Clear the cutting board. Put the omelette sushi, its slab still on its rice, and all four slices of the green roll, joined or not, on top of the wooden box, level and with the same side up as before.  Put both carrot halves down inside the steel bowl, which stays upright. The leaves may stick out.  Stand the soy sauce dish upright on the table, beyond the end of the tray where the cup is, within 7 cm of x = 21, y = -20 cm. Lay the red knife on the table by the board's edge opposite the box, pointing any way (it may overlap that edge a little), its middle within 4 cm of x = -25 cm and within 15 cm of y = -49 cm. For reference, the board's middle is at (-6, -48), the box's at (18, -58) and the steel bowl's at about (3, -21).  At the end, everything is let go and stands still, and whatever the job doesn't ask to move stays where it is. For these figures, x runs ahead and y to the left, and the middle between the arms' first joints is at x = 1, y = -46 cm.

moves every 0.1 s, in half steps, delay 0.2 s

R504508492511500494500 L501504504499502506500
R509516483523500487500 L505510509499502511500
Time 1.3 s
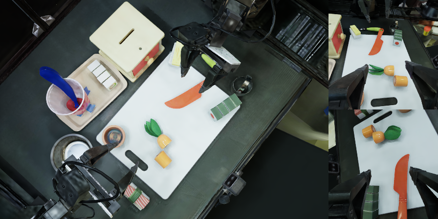C581 R521652288459563434444540572061 L485643246569529567572484433062

R524516466537498478500 L507512518497502518500
R538512454546496474500 L509508524499502521500
R559510455553494470500 L505508529497504525495
R574508459556490468500 L505510532496504527495
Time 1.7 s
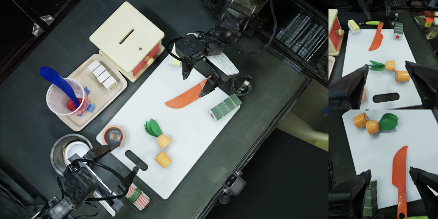C581 R523656287464574443448534578061 L485646246568535564571489431062

R588506466555488469500 L502516537495506532495
R596506472555486469500 L502518537496508537500
R592508480547484473500 L495520542494512543495
R583508485540484476500 L491524543492516550495
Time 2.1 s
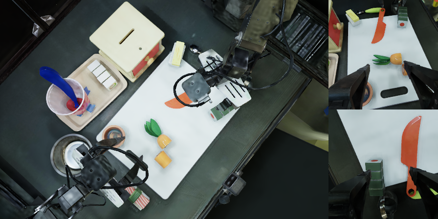C581 R537661281486596476449513585061 L486651250562552559569501427057

R554518490523490487500 L484526544484518554493
R531528491511494494500 L478524543480522555495
R513528490 L467520539477526557493
R505524491 L459516538474528557495
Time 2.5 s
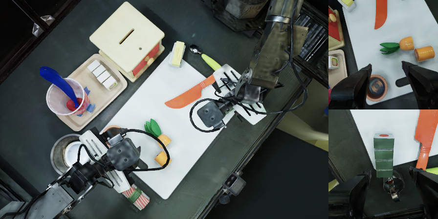C581 R549666280499600499443501582061 L484658255547574548555518418049

R503512495 L449516533468530556492
R505502496 L443516531464532554494
R504496499 L440512525463532547493
R506494501 L441512519461530541500
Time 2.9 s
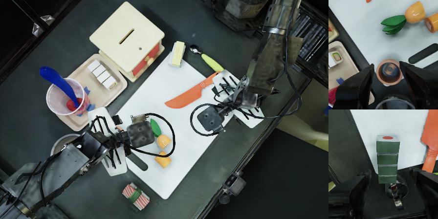C581 R550671279500600499443501582061 L476664259523594525529518406041

R504494499 L457520514473518527500
R504494499 L473528511486508514500
R504494499 L489526512
R504492499 L496522511
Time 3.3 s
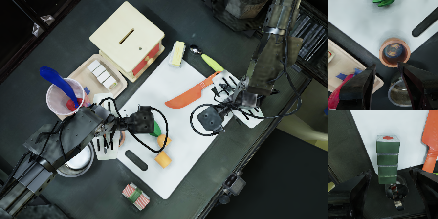C581 R550671279500600499443501582061 L467669261502600501509501400036

R504492499 L496510508
R504492499 L493502508
R504492499 L494494505
R504492499 L494492505
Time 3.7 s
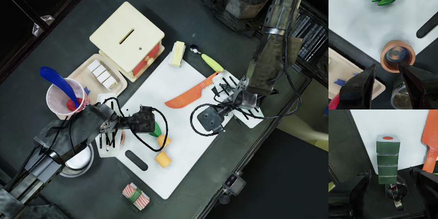C581 R550671279500600499443501582061 L466674262500600500507500400036

R504492499 L494492505
R503494500 L494492505
R503492498 L494492505
R503492498 L494492505
R503492498 L494492505
R503492498 L495490504
R504492499 L497490502
R502492499 L501492502
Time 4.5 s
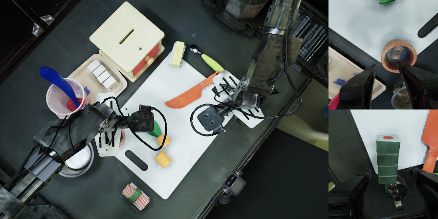C581 R550671279500600499442500582061 L466674262500600500508500400036

R502492499 L502492499
R500492497 L501490502
R502492499 L500492500
R500492497 L500492500
R502492499 L501490502
R500492497 L502488503
R502494499 L502490503
R500508497497504500500 L502504506
R502526496497506500500 L500516510
R501542494498506501500 L499532508
R500552497 L498542504
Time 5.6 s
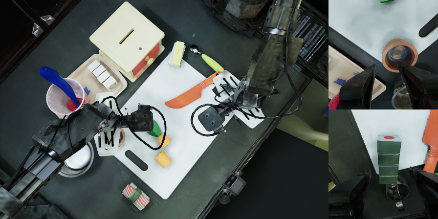C581 R550672278500600499443501582061 L466675263501600501508501400036

R500546500 L501536502
R501536502 L500530500
R503518500500500500460 L500518500500500500465
R501508502500500500460 L500508500499500498465
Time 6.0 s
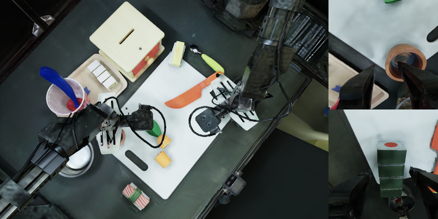C581 R550679278500600498445501583061 L466680263501600501508501400036

R500502500500500500460 L500502500499500498478
R500500500500502500464 L500502500500500500490
R500500500500500500464 L500500500500500500489
R501500502500500500464 L500502500498500501489
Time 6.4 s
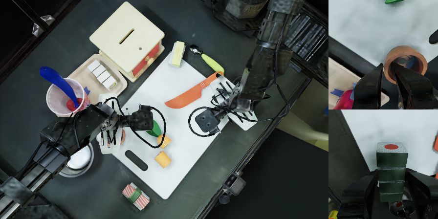C581 R550682278500600498445501583037 L466682264501600501508501400011

hold
hold
hold
hold
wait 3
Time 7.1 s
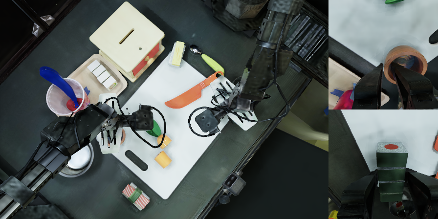C581 R550682278500600498445501583037 L466682264501600501508501400011

hold
R500478500 L499480498
R501458502 L497458500
R480426511 L493420501502490499490
R458400515496496501490 L488384504505480496490
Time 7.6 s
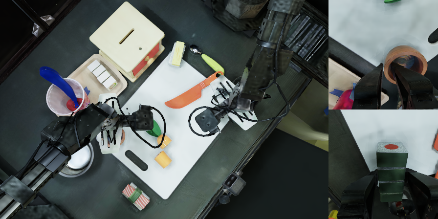C581 R550681279500600500445500583036 L465682263500600499508499400011

R424396530494496502490 L461370506507468497490
R402402540493496501490 L438372499506462495490
R390416552494496502490 L411394494505456496490
R386422556494494502490 L394412492505452496490
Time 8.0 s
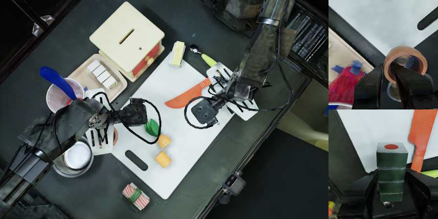C581 R546670283501600501442499581036 L462669262499600499517499402011

R385430558494494502490 L380442488506448498490
R384434560494494502490 L373466481503448498490
R381440562495494504490 L371492480502446499490
R380446565497494502490 L373510481502446499490
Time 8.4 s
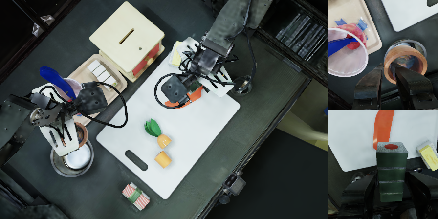C581 R526658296501600500437501578036 L442654261500600500548500412011

R379450566495494504490 L380536481503448500490
R377456567495494504490 L387552483503450500490
R376466569497492502490 L405574487503454500490
R374472570498494501490 L419590488503458500490
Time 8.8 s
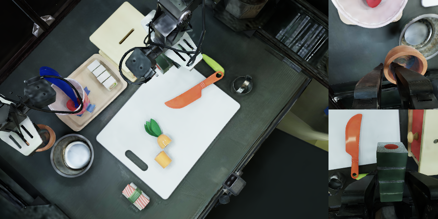C581 R507650308501600499432501573036 L419658258500600500573500432011

R377484570498494501490 L444596491502466499490
R377490573 L465592492502474499490
R392508563497498502490 L483576495502482499490
R406520555498498504490 L496560498500488500490
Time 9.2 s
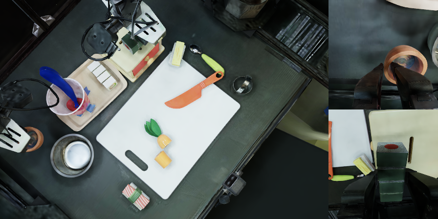C581 R487648320501600499428501569036 L406673256499600501587501451011

R437530533 L502544499500492500490
R458532518 L500534497
R475526507 L500520497
R484524505 L502508499
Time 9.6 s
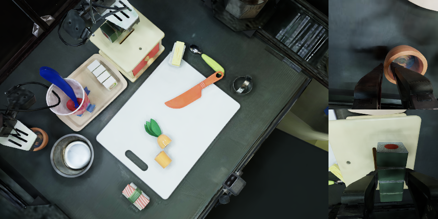C581 R474653329501600499427501568036 L405683256500600501590501457011

R489514506 L502504499
R492506506 L500504497
R492506506 L502504496
R492506506 L503504498
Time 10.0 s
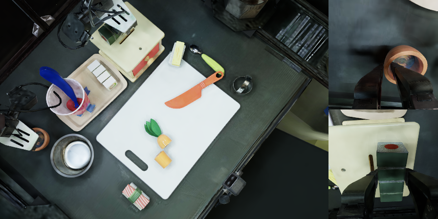C581 R472656329500600499427501568036 L405684256499600501590501457011

R493506508 L502504499
R492506506 L503504498
R492506506 L502504496
R492506506 L500504497
R493506508 L502504499
R492506506 L503504498
R492506506 L503504498
R492504506 L503504498
R492506506 L503504498
R493506508500500500520 L503504498500498500517
R493506508500500500520 L500504497500498500517
R492504506500500500517 L502502499500500500514
R492500506 L502500499
R492498506
R492496506
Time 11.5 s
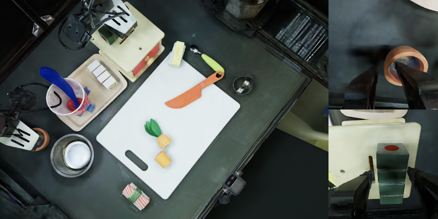C581 R472657329500600499427501568055 L405684256499600501590501457027

R492496506
R492474506 L500478497
R492450506 L502456496
R493424503 L506428501
R493406501 L509412508506502498500
R516408495504494505500 L543412506509504498500
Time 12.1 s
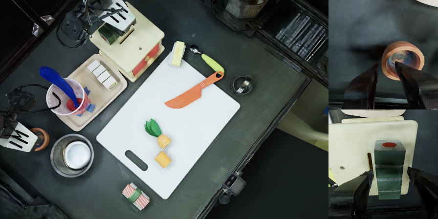C581 R472654330502600499427502568055 L405681254500600499591500458027

R538416487507490505500 L578416502510508497500
R580440472517482505500 L616428497515514496507
R611458460524474504500 L633436494516518495507
R632494456534466504500 L642448486515520493509
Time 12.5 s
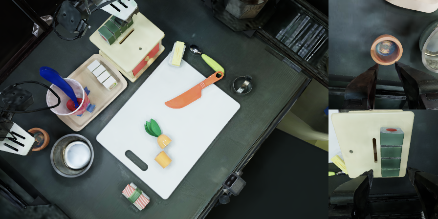C581 R476642329502600503424499566055 L413668253501600502590500456028

R635520461539462504500 L645460479514520492506
R623552468541460506500 L646468478514520492508
R611572473542460508500 L646472478515520490506
R582590481536464510500 L647476479517522489508
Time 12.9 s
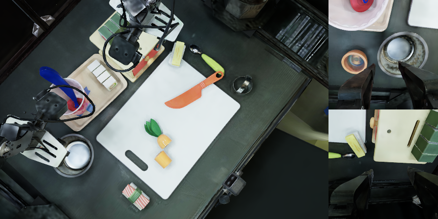C581 R498643322498597523413487548055 L437661251505599510585501448039

R560598485530466509500 L650476483518522488506
R532596495523476507500 L652480486518522488508
R517586499518482503500 L652488486516522488506
R507564502510490503500 L652498486514520489507
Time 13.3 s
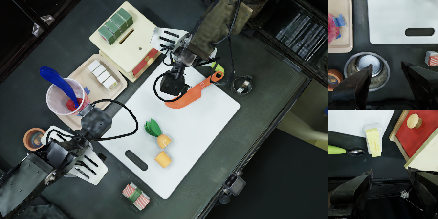C581 R513658318487590541406476524055 L461658246512598517579501439049

R502546503507494502500 L654502484513518487505
R501526502 L645514486511516488506
R500512500 L635522487510516490500
R501506502 L601536491509512493500
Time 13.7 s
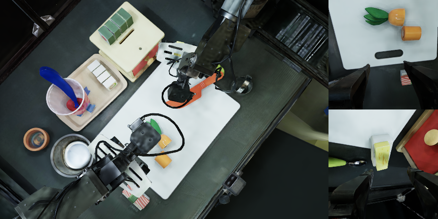C581 R514669318483588545405473517055 L486660242519596521572501431057

L576542496508510494500
L544536501506506495500
L527526502503504495500
L514512502
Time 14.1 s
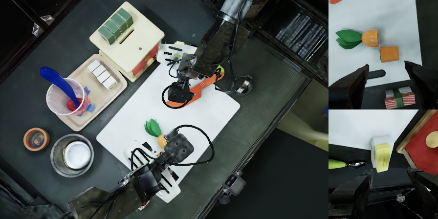C581 R514670318483588545405473517055 L501668240523595523568502426060

L509504498
L507498499
L507496499
L506496498
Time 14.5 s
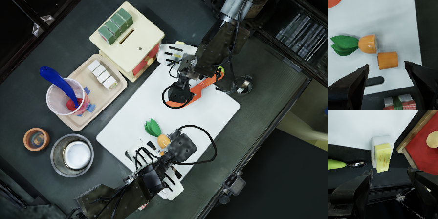C581 R514670318483587546405473517055 L503671241524594524567501426060

L504496499
L506494498
L506494498
L507494499
L507494499
L507494499
L506496498
L506496498
R501514502 L506510495502496499500
R501530504 L507526492502490499500
R500542503 L507540492502492499500
R498548501 L505548493
R498542501 L503540498
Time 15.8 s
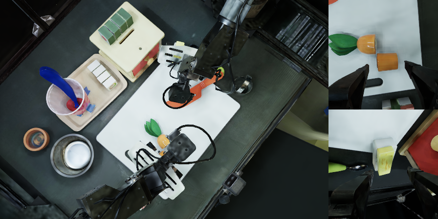C581 R515673319483587546405473516055 L504674240524594525571501429060

R498532501 L503532498
R498518501500500500460 L503516498502502499460
R498506501500500500460 L503506498502502499460
R497500500498500501460 L503500498500500500460
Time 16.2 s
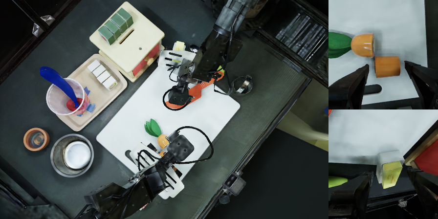C581 R515680319483587546405473516048 L504681240524594526571501430053

R498500501500500500461 L505498496500500500461
R498500501500500500461 L503500498500500500461
R498500501500500500461 L503500498500502500461
hold
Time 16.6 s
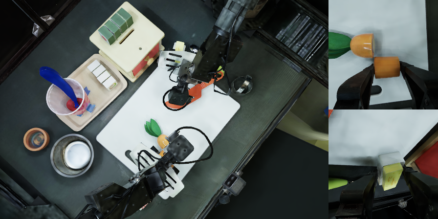C581 R514680319482587546405472516039 L504681240524594526572501430040

L503500498
L503500498
L504498499
L503500498
L503500498
L503500498
L503500498
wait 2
R500478500 L502478499
R500456500 L502456499
R496416498497510500490 L474432503502506499490
R492386493496518501490 L453414509505512496490
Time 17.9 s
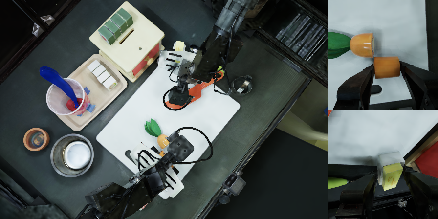C581 R515679319483587547405473515039 L503681240523594525571501430040

R480366491494526502490 L412420514503518495490
R471360492497530502490 L377434519500520497490
R446366490495534504490 L364446519500520497490
R428376491496536501490 L364458516500522497490
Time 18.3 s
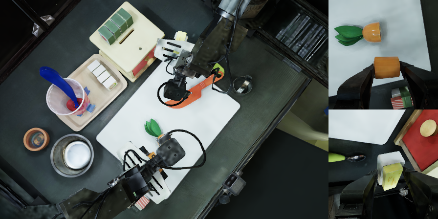C581 R513662319488586549407473525039 L494669240526594523562502421040

R403418488496536501490 L369470510499524496490
R387460490498536501490 L371478511499522496490
R394504490498528501490 L371490511498518497490
R410528490497522502490 L374500509498516497490
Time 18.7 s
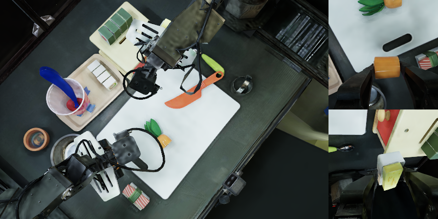C581 R500646318498587550414473543039 L470663243530594518546502411040

R440536492497514502490 L397518506498510497490
R463536492497510502490 L420534502498506497490
R481528492497506502490 L458540498
R490520490495502504490 L483538498
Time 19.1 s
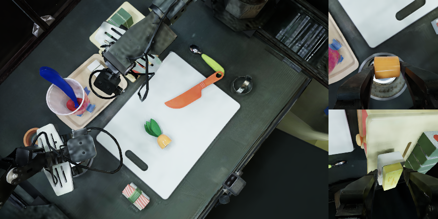C581 R486652317504586550420473553039 L450664245532594514534502406040

R492506493495502504490 L496526498
R493504495 L499514498
R495504497 L497506500
R496504495 L499504498
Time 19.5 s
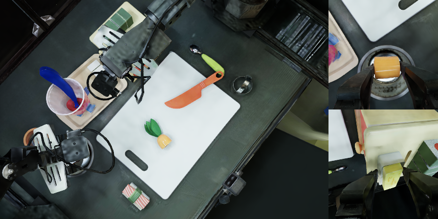C581 R485654317504586550421472554039 L446669245533593513533502406040

R495504494
R495504497 L498504497
R495504497 L498504497
R496504495
R495504497 L498504497
R495504494 L497504500
R495504497
R496504495
R495504497
R495504497496500501514 L496516498
R496504495496500501512 L492528496
R496504495496500501510 L492538499
L493542498
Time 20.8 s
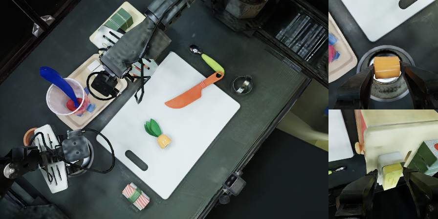C581 R485655316504587550421472554044 L446671245533593513533501406040

R499472493 L496544498
R499450486 L497544500
R498424478 L498538497
R496412473 L498532497
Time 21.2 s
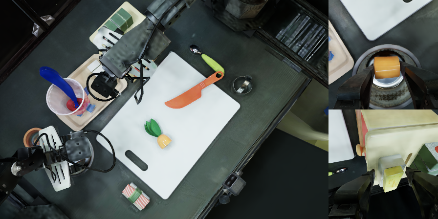C581 R485654316504587550421473555049 L445678245533593513533501406040

R522432467489504506500 L499520498498498501514
R544456462483506508500 L499510498498498501507
R582486455468512515500 L499504498498500501505
R609508454458516521500
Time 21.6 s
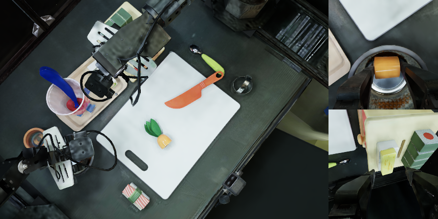C581 R486645313506587548422473557049 L445683245533593513534501406044

R625534454444520527500 L496478495
R630548455437522530500 L493456495
R627562457435520534495 L490430497
R624568457436518536495 L486416501
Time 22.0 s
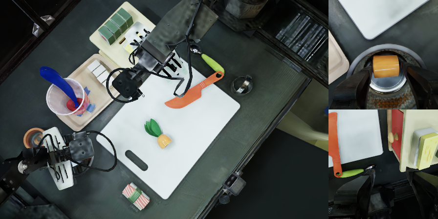C581 R504650306498597526433480572049 L445682244533594512533500406046

R611572460444514532495 L509420505503508495500
R601572466451508529500 L534428511505518491500
R577568474466504522500 L577442516506538485500
R558564479475500517500 L610450519505554481500
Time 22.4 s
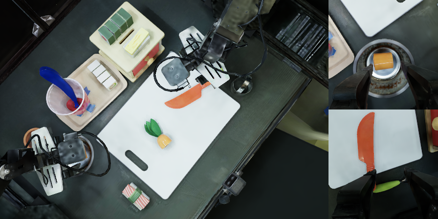C581 R525663299479598493447494585044 L444670243534593511531500405046

R530550486486498511500 L627464519503566478506
R514540492492496506500 L630472519500568474506
R503522495 L626480517496570473507
R503512498 L626484517496570473500
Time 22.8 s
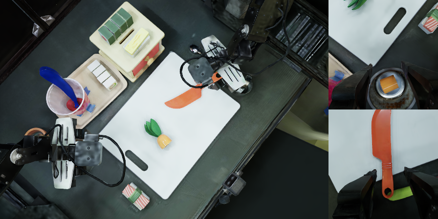C581 R534673297470593480449502586043 L461663247546589500498501400050

R502504496 L628492516492570473505
R502502496 L629494514489570473500
L624502514488564479505
L618508510488558482500
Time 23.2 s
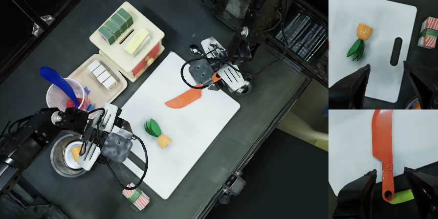C581 R534675297469593480449502586043 L482663250554580474456500410056

L596518508492544486500
L577524503493534488500
L545522502497518493500
L526516500498510494500
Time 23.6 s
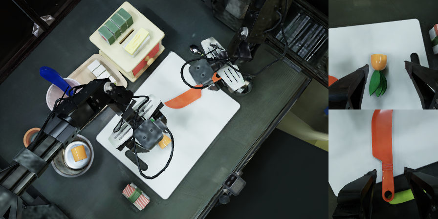C581 R534675297469593480449502586043 L500668253549573452430500429060

L513502500502504496500
L510490500
L510484500
L509484498
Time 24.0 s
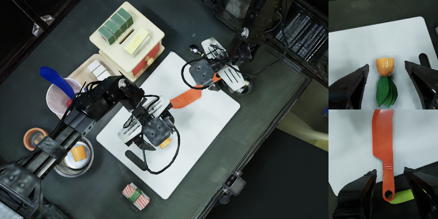C581 R534675296469593480448502586043 L503673253547571448426499432060

L507484497
L509484495
L509484498
L509484498
L507486497
L507484497
L507484497
L507486497
L507484497
L506484498
L506484498
L507486497
L506484498
L507484497
R500514500 L507496497500518497500
R498528497 L507510497500532497500
R499540498 L507530492502534499500
R501548504 L506538495502526499500
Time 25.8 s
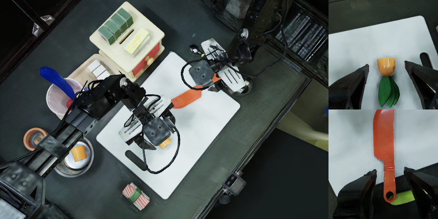C581 R534676296469593479449502586043 L504672253547571447425500434060

R502544512 L506534495502516499500
R500534513 L505528496502508499500
R502522512504498499460 L506512498502504499460
R500512513504498499460 L506500498502502499460
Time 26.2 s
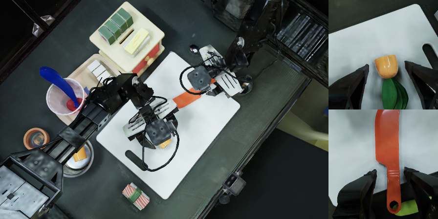C581 R534682294469593478449503586043 L504680253538570440415500447060

R501508514503500500471 L506494498502502499460
R501508514503500500480 L506490498502502499463
R500506516504500499480 L506492498502502499463
R502508516504500499480 L506490498502502499463
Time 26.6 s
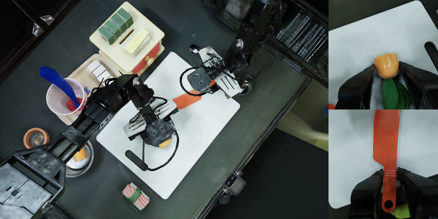C581 R534684294469593478448503585021 L504682253538570440415500447038

R500508516 L504490499
R501508514 L506490498
R501508517 L504490499
R500508516 L506490498
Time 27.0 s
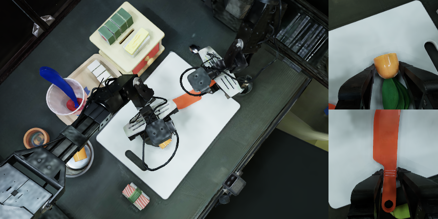C581 R534684294469592478447503585021 L504682253538570440415500447037

R501508517 L504492499
R501508514 L503494498
R501508514 L503494500
R500508516 L501494502
R500508516 L501494502
R501506514 L501494502
R502508516 L501494502
R501508514 L500496500
R501508517
R501508514 L501496502
R500508516 L501496502
R501508517
R502508516
R501508517
R501506514
R500508516
R500486516 L500476500
R501464514 L500456500503498500490
R505424506502498499490 L476436499512486506490
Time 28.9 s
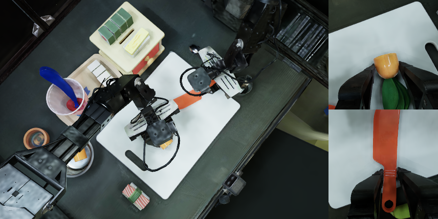C581 R534684294469592478447503585020 L504682252537570439414501448037

R508396491500494500490 L453430496520476512490
R527388463497488500490 L421440491529460523490
R545394444499486498490 L400456487533450532490
R563422419497482500490 L392468489536444538490
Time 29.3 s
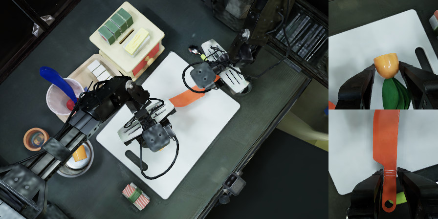C581 R535671294470593479445501583020 L500671251538577449419501441037

R573450406497480500490 L392478489535442541490
R577494398500478500490 L393488488531444545490
R574522397500480500490 L401492485527446547490
R567554408500482500490 L405498484520448551490
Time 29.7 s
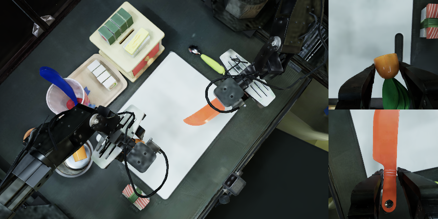C581 R546660280473593475436502576020 L482664250531593480445500417037

R559572414500482500490 L403500485518448552490
R543582438498484501490 L401502485512448554490
R529582456498488501490 L398502484509448557490
R514566476497492500490 L394506482502448557490
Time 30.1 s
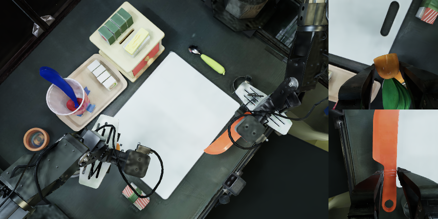C581 R558670264476593474427501569020 L466661247506600499477501403037

R506552485 L390508481498448558490
R501538494 L384516480492450555490
R500530503 L384526480487452551490
R498518507 L401542485487460541490
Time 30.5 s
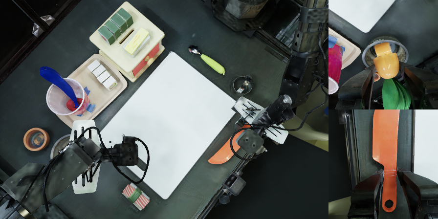C581 R561682259478593471424502565020 L449659243475597499510501401037

R496508508 L422554488488468533490
R497502510 L451554490491482520490
R497502510 L472550494494492512490
R497502510 L483536498496496508490
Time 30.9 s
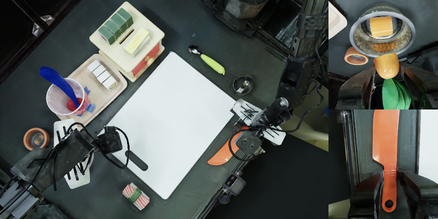C581 R561685259478593471424502565020 L436664241457589487531501405037

R496500508 L486524498497498505490
R496500508 L485516497497498505490
R496500508 L486514496497498505490
R496500508 L485514497497498505490
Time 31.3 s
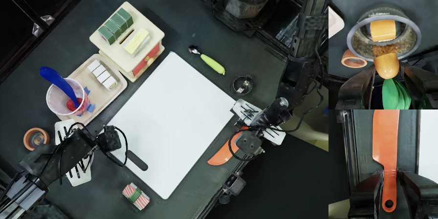C581 R561685259478593471424502565020 L435667240456589485533501406037

R496500508 L486512498497498505490
R496500508 L486512496497498505490
R496500508 L488512497497498505490
R496500508 L486512498497498505490
R499498506 L486512498497498505490
R497498505 L488512497497498505490
R497498505 L488514497497498505490
R498498504 L486512498497498505490
R498498504 L485512497497498505490
R498498504 L488512497497498505490
R498498507 L488512497497498505490
R498498504 L488514497497498505490
R498498504 L488514497497498505490
R498496504 L488512497497498505490
R498496504500500500515 L482526497497498505490
R498498504500500500515 L479540496497498505490
R497496502500500500513 L479552496497498505490
R497496502 L479556496497496505490
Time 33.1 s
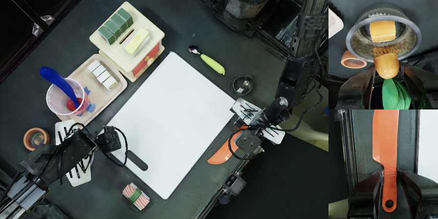C581 R561685259478593471424502565021 L435668240456589485533501405037

R501472507 L482558497497498505490
R505446509 L483556495497498505490
R520414528498500501509 L483550495497498505490
R534392539497500500509 L489552496
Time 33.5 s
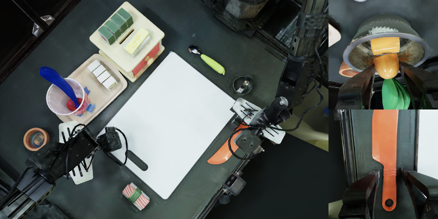C581 R561684260478593472424501565034 L433675240455588485532501405038

R556396560497498500516 L492540496497498502514
R564408577500498500511 L492536496497498502508
R561428577500498500512 L493534495496498501506
R555440572500500500507 L488518492
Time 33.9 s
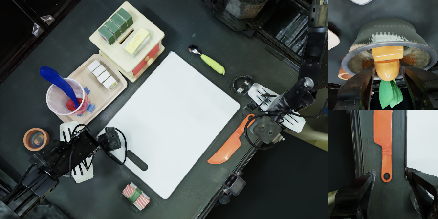C581 R566670266477593472424501565047 L433678241454588485533502406038

R537456552500500500505 L498492494497498505516
R522466537 L508470501497498505516
R508480519 L523434510498498504510
R503490510 L532408515
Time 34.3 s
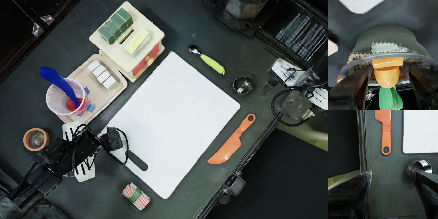C581 R576659277477593471424502565059 L433680241455588485533501406051

R501498507 L528402513
R500496503 L519408508
R500498503 L509432505
R500496503 L504452505
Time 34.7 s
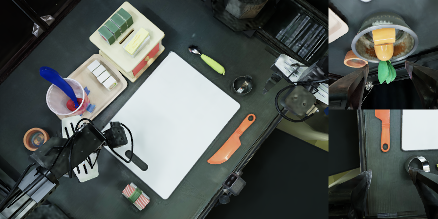C581 R577657279477593471424501564060 L439664242454588484534500406061

R500496503 L501478504
R500496503 L498492504
L498500504
R500498503 L497502505
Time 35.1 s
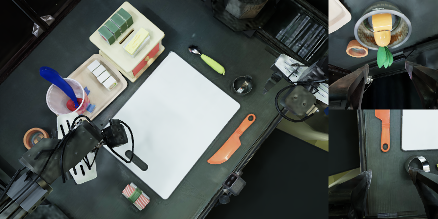C581 R577657279477593471424501564060 L440656242454587483535500406061

L498502504
L498502504
L497502505
L498504504
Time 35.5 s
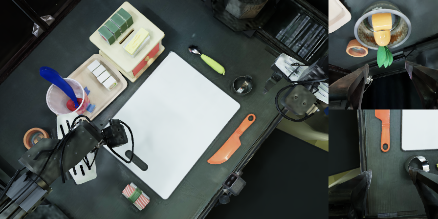C581 R577657279478593471424502565060 L440656242454587483535500406061

L498504504
L498504504
L497504505
L497504505
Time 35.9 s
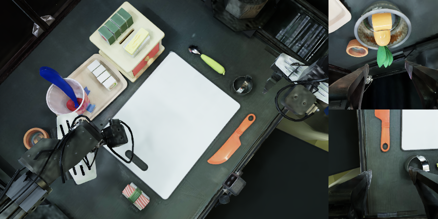C581 R577657279478593471424502565060 L440656242454587483535500406061

L498504504
L498504504
L498502504
L498504504
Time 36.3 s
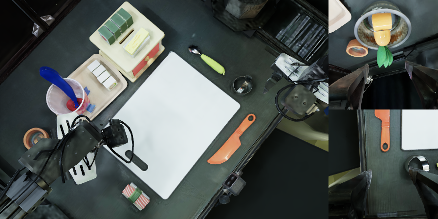C581 R577657279478593471424502565060 L440656242454587483535500406061

L500504503
L498504501
L498504501
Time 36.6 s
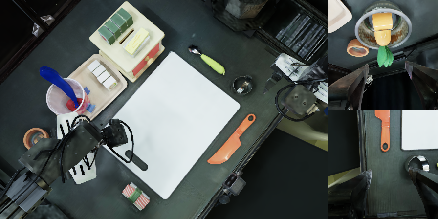C581 R577657279478593471424502564060 L440656243454587484534501406061

L498504501
L498504501
L498504501
L498504501
done
